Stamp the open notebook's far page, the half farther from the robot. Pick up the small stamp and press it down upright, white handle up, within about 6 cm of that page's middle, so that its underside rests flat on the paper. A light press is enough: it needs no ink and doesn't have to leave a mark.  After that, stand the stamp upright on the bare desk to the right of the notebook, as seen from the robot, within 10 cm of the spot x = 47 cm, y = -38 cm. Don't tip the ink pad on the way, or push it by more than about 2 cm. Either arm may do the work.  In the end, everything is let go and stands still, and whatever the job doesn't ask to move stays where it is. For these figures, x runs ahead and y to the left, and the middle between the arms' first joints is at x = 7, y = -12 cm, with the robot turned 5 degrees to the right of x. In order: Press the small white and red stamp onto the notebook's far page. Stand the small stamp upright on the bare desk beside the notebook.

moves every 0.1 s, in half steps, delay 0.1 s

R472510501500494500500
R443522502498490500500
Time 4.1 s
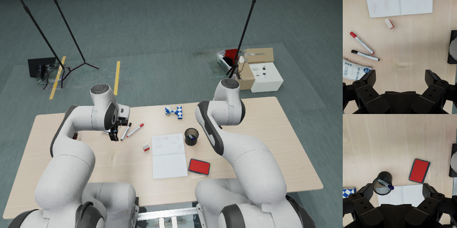C555 R551720381498600500501500400085e555635263 L428722375498600497501497400085e430635259

R443522502498490500500
R429534502498490500494
R421542503498490500494
R411548504498490502500
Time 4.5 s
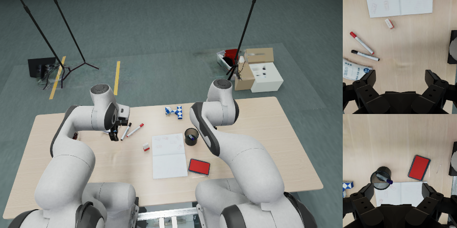C555 R543721381498600499507500400081e556634264 L428722375498600497501497400085e430635259

R403552503498490502500
R401554503498490500500
R403554503498490500500
R403554503498492500494
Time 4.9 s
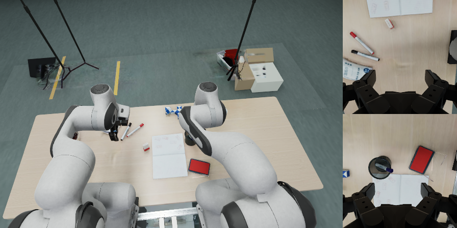C555 R530726382499600499514499401079e556633268 L428722375498600497501497400085e430635259

R403552503496492502494
R403552505496492502500
R401550507496490502500
R398548509496490502500
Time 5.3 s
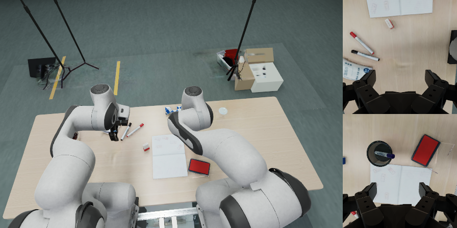C555 R515733381499600499521499402073e555630276 L428722375498600497501497400085e430635259

R396546511496490502500
R396546511496492502493
R394546510496492502493
R394548510494492501500
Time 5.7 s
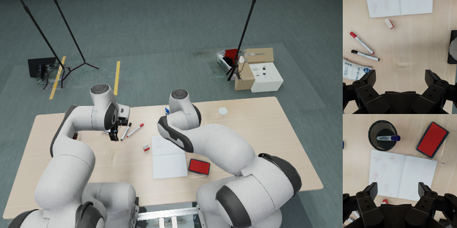C555 R503738382499600499527499404068e553628283 L428722375498600497501497400085e430635259

R394548508494490501500
R392548510494490501500
R394550510494490501500
R394550510496490500494
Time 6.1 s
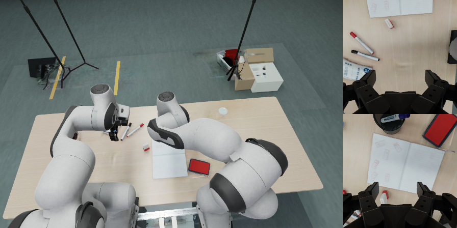C555 R489743382499600498533498406066e548627293 L428722375498600497501497400085e430635259

R396552511496490500494
R398552513496490498500
R400558513496490498500
R400562513496490500500
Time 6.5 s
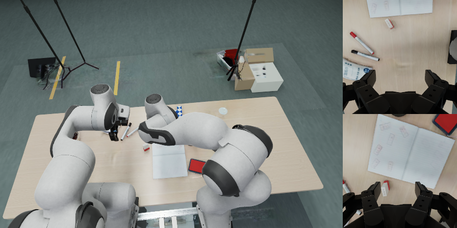C555 R476748382500600497539497408060e543628304 L428722375498600497501497400085e430635259

R402568511496490500500
R412576510496490500494
R437562509496494500494
R459544510
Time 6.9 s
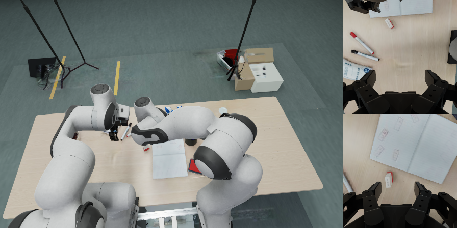C555 R463757383500600495545496411054e538630316 L428722375498600497501497400085e430635259

R477526510
R485514508
R489510507
R491510505
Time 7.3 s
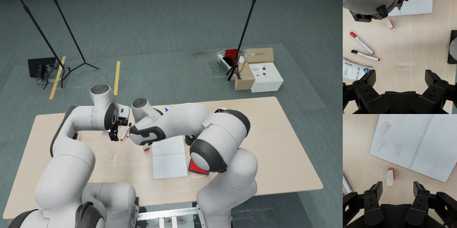C555 R461759383500600494545495411054e536632321 L428722375498600497501497400085e430635259

R494510503
R494510503
R494510503
R494510503
R494510503
R494510503
R494510501
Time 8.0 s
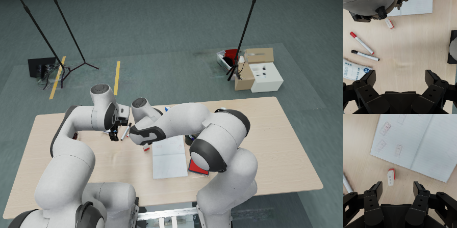C555 R461759384500600494545495411054e536632321 L428722375498600497501497400085e430635259

R494508499
R496504500
hold
hold
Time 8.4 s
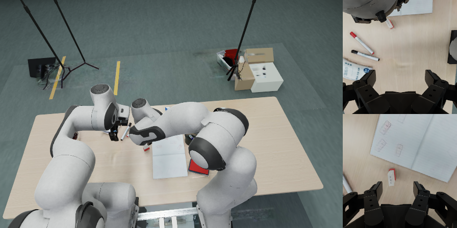C555 R460760384500600494545495411054e535632322 L428722375498600497501497400085e430635259

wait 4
R492512499502496500500 L470500497
R484524500502494500500 L440500493
R482528500 L432500493
R480538500498494500500 L423500489
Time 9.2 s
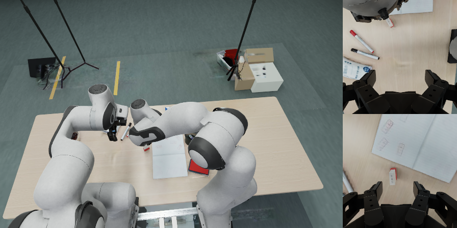C555 R459761384500600496546496411054e534633323 L425722375498600497502497400085e430635259

R480540502 L427500488
R481540504498496500500 L433500489
R483538504 L443500490
R487530505498496500500 L455500491
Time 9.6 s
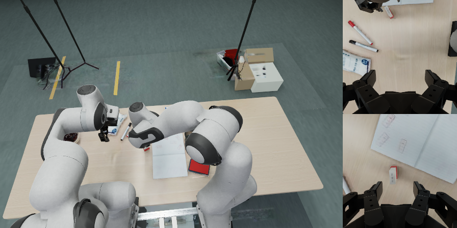C555 R456767383501600495549495413054e532635327 L415722374499600497503497400085e430635258

R491526505 L463500492
R495522508 L466500494
R497520508500496500500 L468500494
R499520506 L468500494
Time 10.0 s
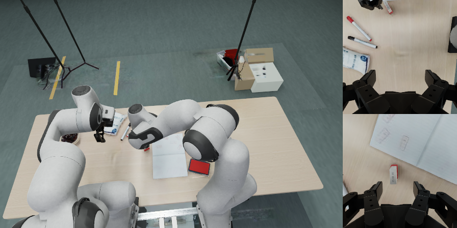C555 R454770383501600494550495414054e531637331 L411722373499600497503497400085e430635258

R499520506 L466500494
R499520506500496498500 L466500494
R499516506 L470500497
R499510506 L478500498
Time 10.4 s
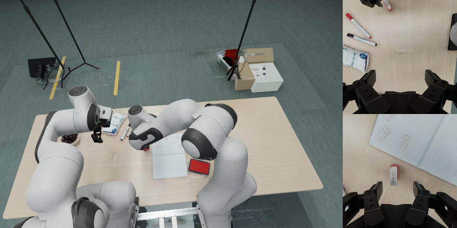C555 R454773383501600494552495415054e530638332 L408722372499600497503497400085e431635258

R501506508 L484500498
R501504508 L486500498
R503502508 L486500498
R503502506 L486500498
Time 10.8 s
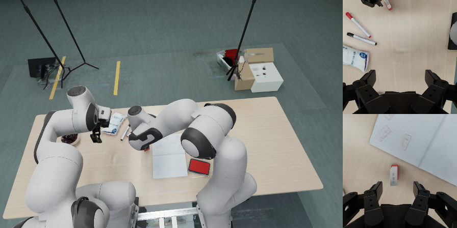C555 R454774383501600494552494415054e529638333 L407722372499600497502497400085e431635258

R503502506 L488500499
R503502506 L492500499
R503502506
R503502506
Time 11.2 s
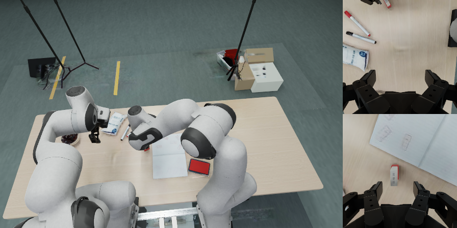C555 R454774383501600494552495415054e529638333 L405722372498600497501497400085e431635258

R504502504
hold
hold
hold
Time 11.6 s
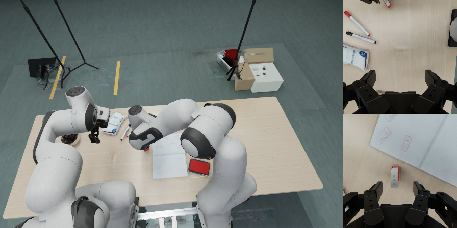C555 R454774384502600495552495415054e529639333 L405722372498600497501497400085e431635258

hold
R500520504
R499534506500498500500
R499544508
R497546506
R495540506
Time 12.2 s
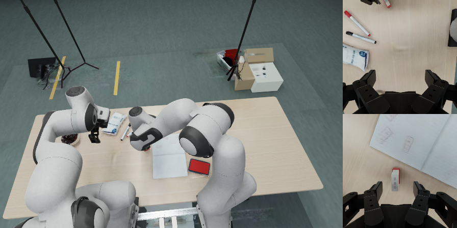C555 R455778384502600495553495415054e528640335 L405722372498600497501497400085e431635258

R496532504
R496524504
R496516504
R496514504
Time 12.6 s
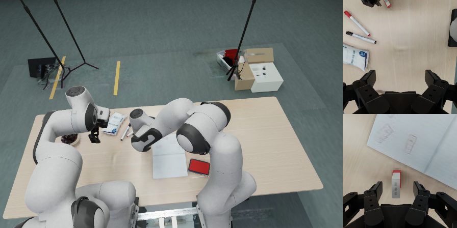C555 R455783385502600494553494415054e526643339 L405722372498600497501497400085e431635258

R498516502
R498516502
R498512502500500502460
R498506502500500502460
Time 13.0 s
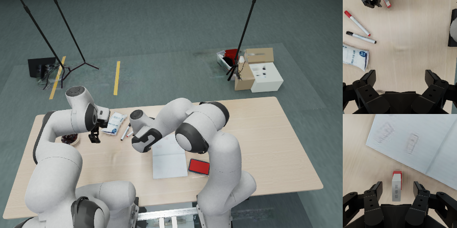C555 R454786385502600494553494416050e525644340 L405722372498600497501497400085e431635258

R498502502502500502460
R498498502502500500460
R500498502502500500468
R500498502500502500476
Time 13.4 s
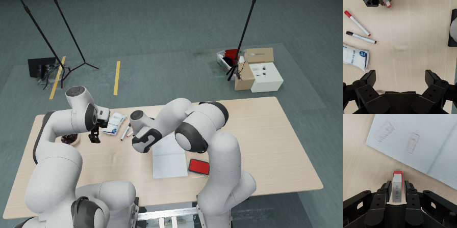C555 R454786385502600495554495416019e525644340 L405722372498600497501497400085e431635258

R500498502500502500485
R500498500500502500487
R500498500500502500487
R500498500500502500487
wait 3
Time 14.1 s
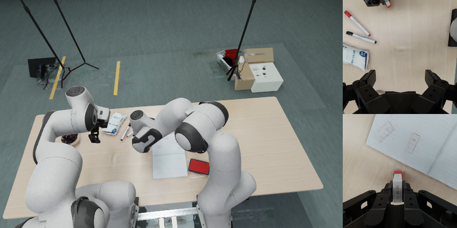C555 R454786385502600495553495416013e525644340 L405722372498600497501497400085e431635258

hold
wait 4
R508472501
R516444502
R545436507
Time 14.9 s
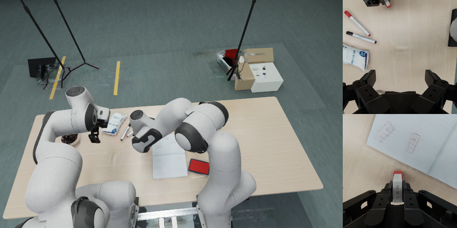C555 R454786386501600495553495415013e525644340 L405722372498600497501497400085e431635258

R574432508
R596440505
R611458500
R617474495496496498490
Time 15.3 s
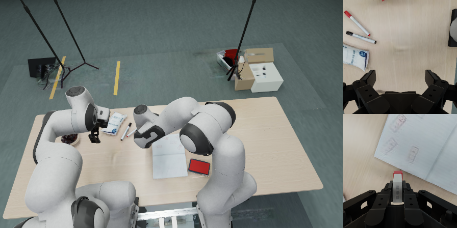C555 R460778390500600496551497414013e530640336 L405722372498600497501497400085e431635258

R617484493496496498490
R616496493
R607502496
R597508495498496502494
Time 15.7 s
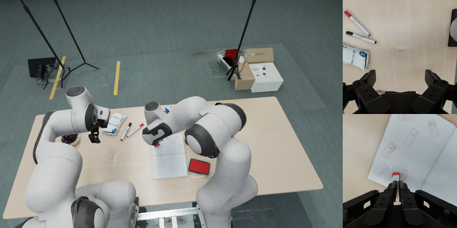C555 R475777393502600495551495414003e535636333 L405722372498600497501497400085e431635258

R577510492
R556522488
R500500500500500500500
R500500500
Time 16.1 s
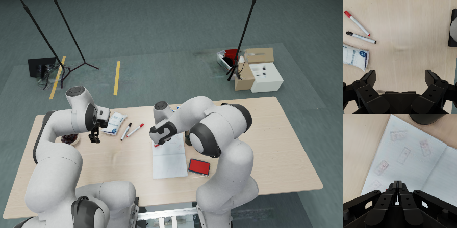C555 R486779394502600494551494414001e538636332 L405722372498600497501497400085e431635258

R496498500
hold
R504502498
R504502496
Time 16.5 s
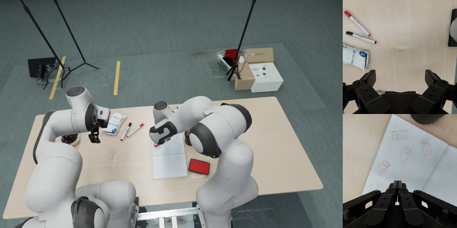C555 R485779395502600495552495414001e538636332 L405722372498600497501497400085e431635258

R498482496498502500520
R494462495496502502520
R475456489496502502540
R462456484496500500534
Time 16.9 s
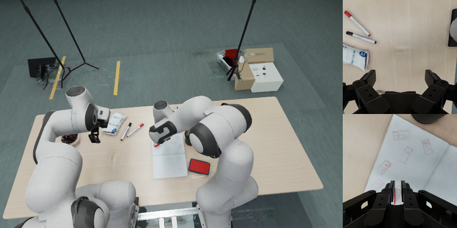C555 R484777395501600495551495414017e538635332 L405722372498600497501497400085e431635258

R456462477496498500526
R462472476496500500518
R470484477496502500514
R478492479494502497505
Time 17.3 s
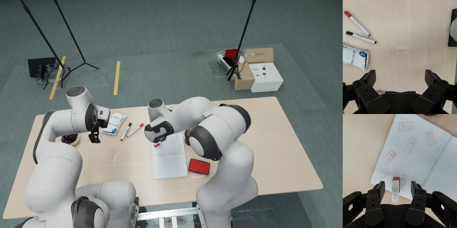C555 R477773395500600496551496414046e537635330 L405722372498600497501497400085e431635258

R484496480494502497500
R484500482494500497500
R484502484
R481504486
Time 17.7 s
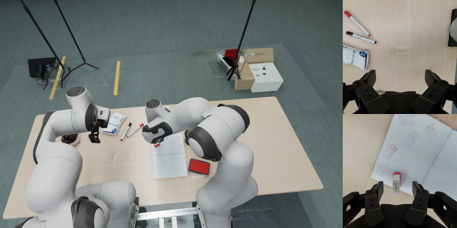C555 R474772393500600496551496414051e536635330 L405722372498600497501497400085e431635258

R481506486
R485506488
R491506489
R497504492
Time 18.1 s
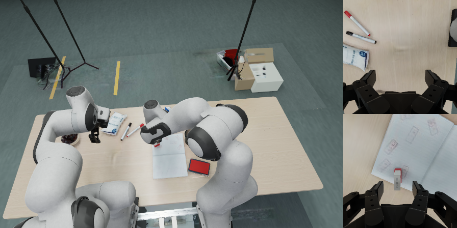C555 R471773392500600496551496414051e535635330 L405722372498600497501497400085e431635258

R501504492
R501502492
R501502492
R501502492
R501502492
R503502492
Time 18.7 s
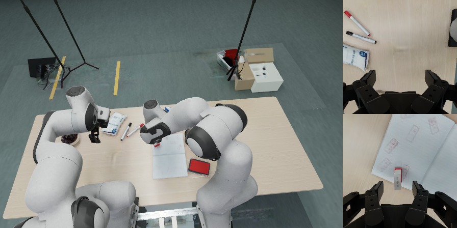C555 R471773392500600495551496414051e535635331 L405722372498600497501497400085e431635258

R501502494
R500502496
hold
hold
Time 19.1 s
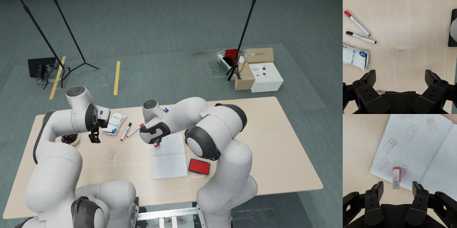C555 R471773392501600494551494414051e535636331 L405722372498600497501497400085e431635258

hold
hold
hold
hold
hold
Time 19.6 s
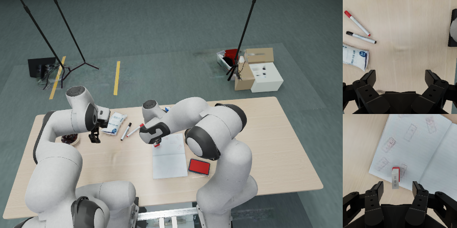C555 R471773391502600493551494414051e535636331 L405722372498600497501497400085e431635258

hold
R502518502
R500534500
R498540502
R496542504
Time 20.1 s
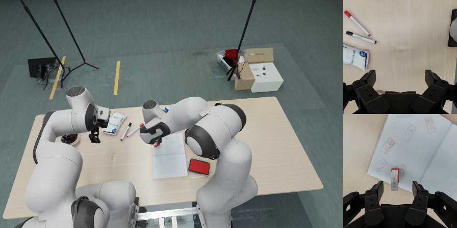C555 R472775391503600493551492414051e535636332 L405722372498600497501497400085e431635258

R493540507
R495534509
R495530511504498504500
R495524511506498505500
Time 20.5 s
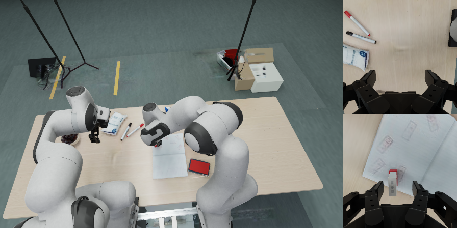C555 R472780390503600491551491415051e533639336 L405722372498600497501497400085e431635258

R495522509506498505500
R495522509506500505500
R495520508
R495516508506500503460
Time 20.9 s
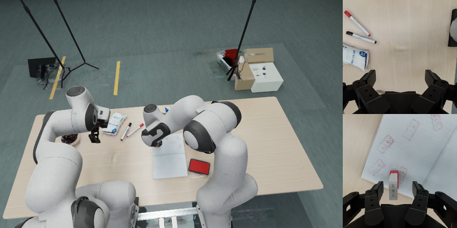C555 R472784391502600491552491415051e533640338 L405722372498600497501497400085e431635258

R495510508506500503460
R495506508506500503460
R493504507506500503462
R495502508506500503470
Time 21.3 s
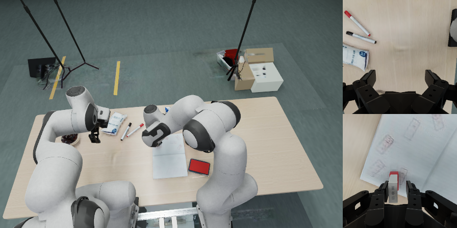C555 R472784391503600491551491415025e533640339 L405722372498600497501497400085e431635258

R495502508506500503479
R495504506504500502487
R495504506504500502487
R495504506504500502487
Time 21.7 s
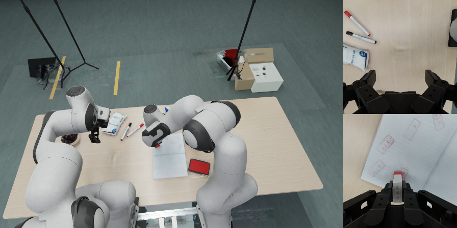C555 R472784391503600492551492415013e532640339 L405722372498600497501497400085e431635258

R495504506
R495504506
R495504506
R495504506
R498504504
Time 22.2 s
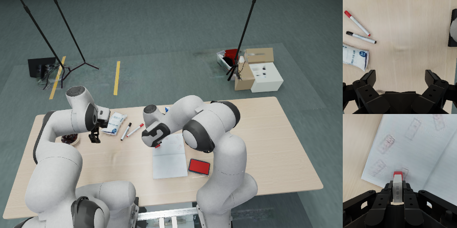C555 R472784391503600492551492415013e532641339 L405722372498600497501497400085e431635258

R498504504
R498504504
R498504504
R498504504
hold
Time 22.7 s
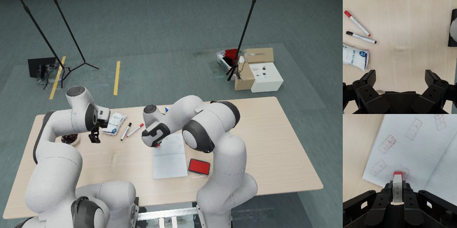C555 R471784392502600493551493415013e532641339 L405722372498600497501497400085e431635258

hold
R500504496
R502504496
R517478496
R528454497
R559452498
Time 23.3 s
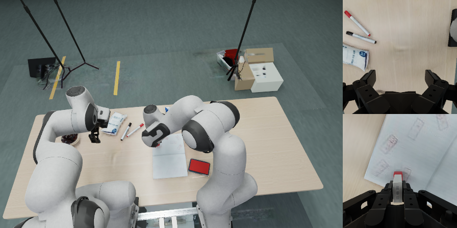C555 R471784392502600494551494414013e532640338 L405722372498600497501497400085e431635258

R585454497
R597462493
R590470488
R570486484
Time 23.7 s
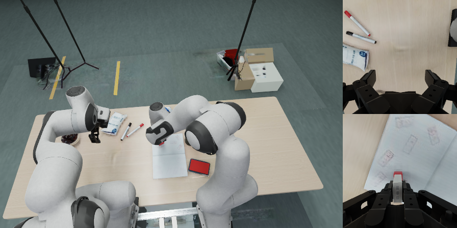C555 R480781394501600493550494414013e535638336 L405722372498600497501497400085e431635258

R550498483
R538506484
R530506485
R523500490
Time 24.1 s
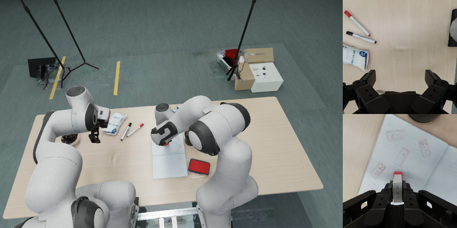C555 R487783393502600493550493414013e537637335 L405722372498600497501497400085e431635258

R517502494
R513504495
R511504495
R509508495
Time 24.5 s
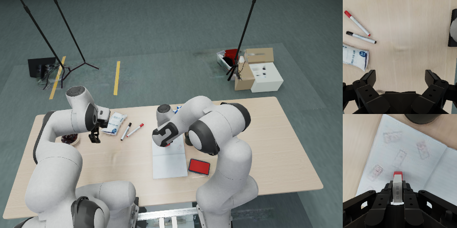C555 R488784393501600494550494413013e538637335 L405722372498600497501497400085e431635258

R508512497
R508516497
R508516497
R508516497
R508516497
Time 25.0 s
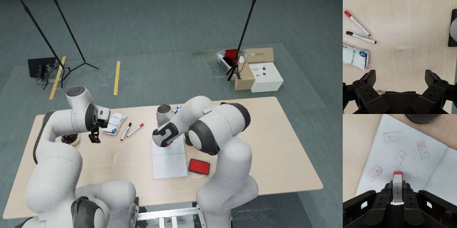C555 R488784393501600494550494414013e538636333 L405722372498600497501497400085e431635258

R508516497
R508516497
R508516497
R508516497
R508516497
R511490493
R513464491
R532432469
R552402447500500500490
R572398428498502498490
R586406413500502496490
R591422407500502496490
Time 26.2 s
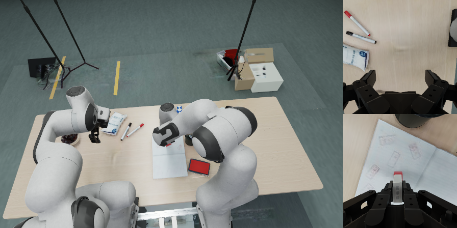C555 R492776389499600494548495413013e540632325 L405722372498600497501497400085e431635258

R597438408498502496490
R600448413498502496490
R602452419498502496490
R607456427498502498490
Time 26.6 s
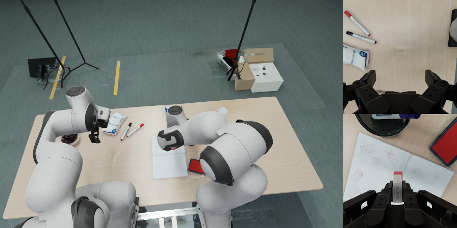C555 R502769380500600494546495411013e545628308 L405722372498600497501497400085e431635258

R608458433498504498490
R608460437
R611466446498504500490
R610472454
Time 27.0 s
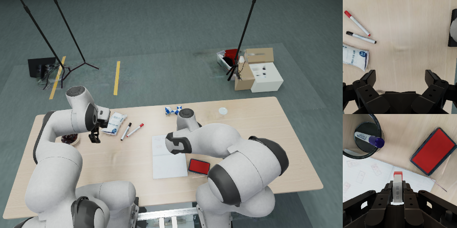C555 R516766373501600494543494410013e549627294 L405722372498600497501497400085e431635258

R611476460498504500490
R610484472
R610490484498502498490
R607496494498502498490
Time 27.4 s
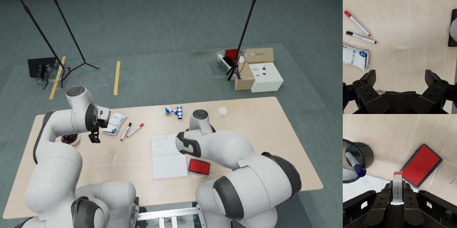C555 R531764371500600495540495408013e552628284 L405722372498600497501497400085e431635258

R602506509
R592512524496502500490
R585520536
R570530554496502500490
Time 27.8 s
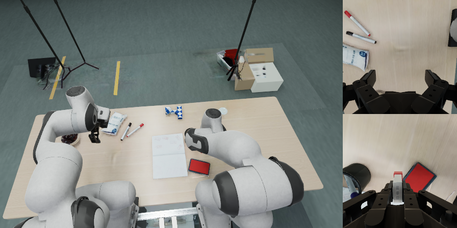C555 R545764374500600495536496407013e552628285 L405722372498600497501497400085e431635258

R561536569
R552540578494500499490
R542554577494500499490
R534564572494500499490
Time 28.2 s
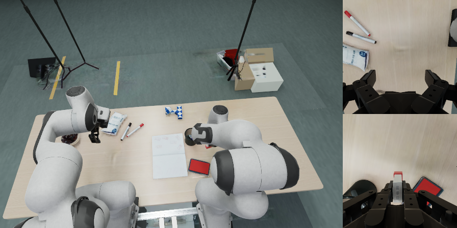C555 R554768383500600496533497406013e553627298 L405722372498600497501497400085e431635258

R527566561494500499490
R521558549494500499490
R515552532494498499490
R510542521
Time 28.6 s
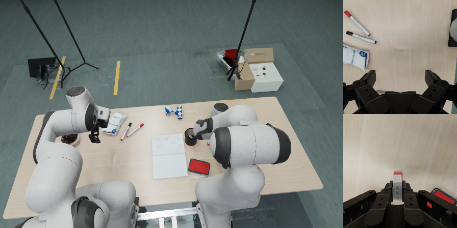C555 R557776391500600495532496405013e554628315 L405722372498600497501497400085e431635258

R507536513
R505528509
R505524507
R506514505
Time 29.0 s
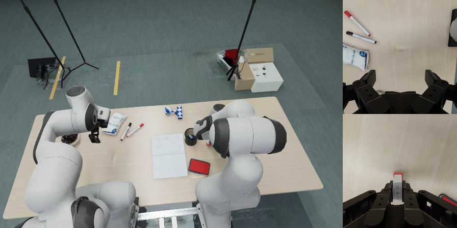C555 R558782393500600494533495406013e555630323 L405722372498600497501497400085e431635258

R506512505
R506510505
R506512505
R506514503
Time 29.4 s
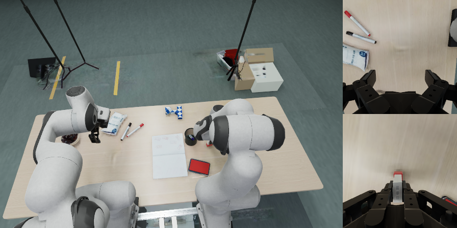C555 R558784393500600494533495406013e555631326 L405722372498600497501497400085e431635258

R506510503
R506506503
R506506503
R506506503
R504506500
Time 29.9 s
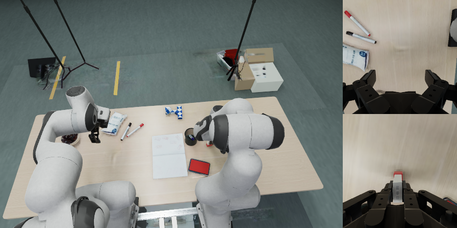C555 R558785393500600495533495406013e555632327 L405722372498600497501497400085e431635258

R504506500
R502506500
R502506500
R502506500
R502504500498500500521
R502502500498500500521
R502476500498500500523
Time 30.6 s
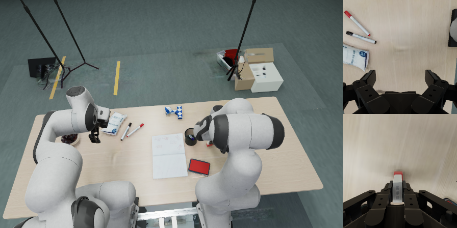C555 R558785393500600494533495406018e555632327 L405722372498600497501497400085e431635258

R502448500498500500515
R500406500498500500531
R498368496498500500524
R497348492500500502540
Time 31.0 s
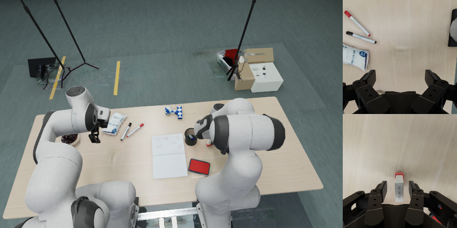C555 R559782395501600494533494406043e555631324 L405722372498600497501497400085e431635258

R496344485500500502538
R492384479500500502530
R491424475498500504521
R489462475498498504513
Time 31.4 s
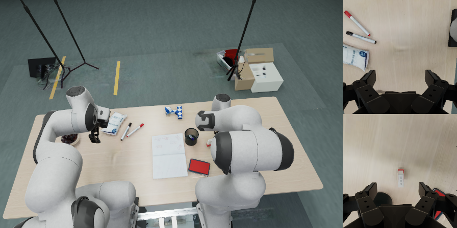C555 R560763397502600496532495405080e554627308 L405722372498600497501497400085e431635258

R489482475496498504500
R489490475496498504500
R489490475496498504500
R489490475496498504500
R489490475496498504500
R489488475496498504500
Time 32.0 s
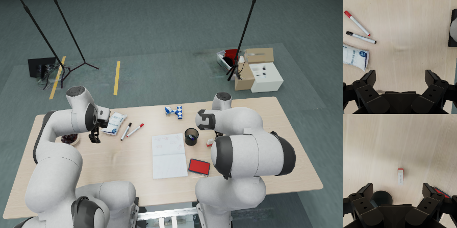C555 R560762396502600495532495405085e554627306 L405722372498600497501497400085e431635258

R490488479
R492486485
R495488487
R495490489
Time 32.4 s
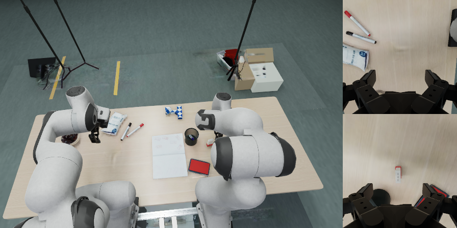C555 R559762395501600494532494405085e554627305 L405722372498600497501497400085e431635258

R495490489
R495490489
R495490489
R495490489
R495490489
R497490492
R499494494
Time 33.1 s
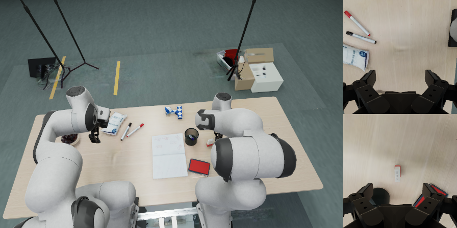C555 R558761394501600494533494406085e553627304 L405722372498600497501497400085e431635258

R500496498
hold
hold
R502504500
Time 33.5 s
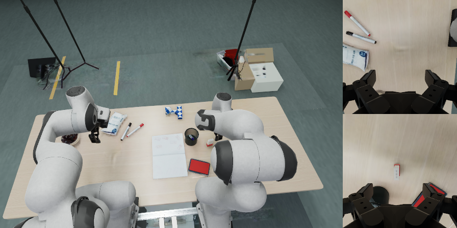C555 R558760393500600494533494406085e553627302 L405722372498600497501497400085e431635258

R502504500
R502504500
hold
hold
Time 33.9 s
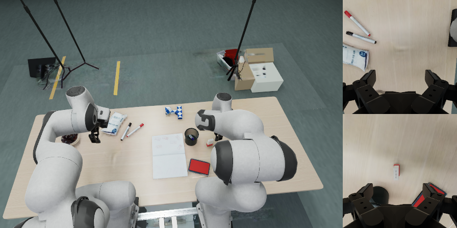C555 R558760393500600494533494406085e553627302 L405722372498600497501497400085e431635258

hold
hold
hold
hold
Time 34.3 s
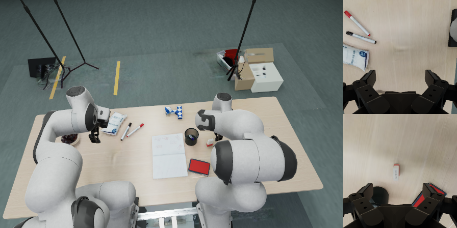C555 R558760393500600494533494406085e553627302 L405722372498600497501497400085e431635258

hold
hold
hold
hold
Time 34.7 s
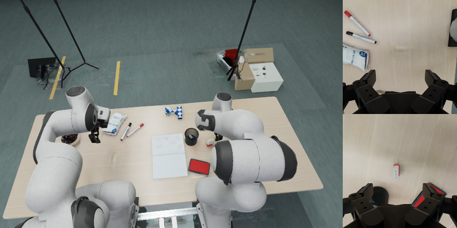C555 R558760393500600494533494406085e553627302 L405722372498600497501497400085e431635258

done
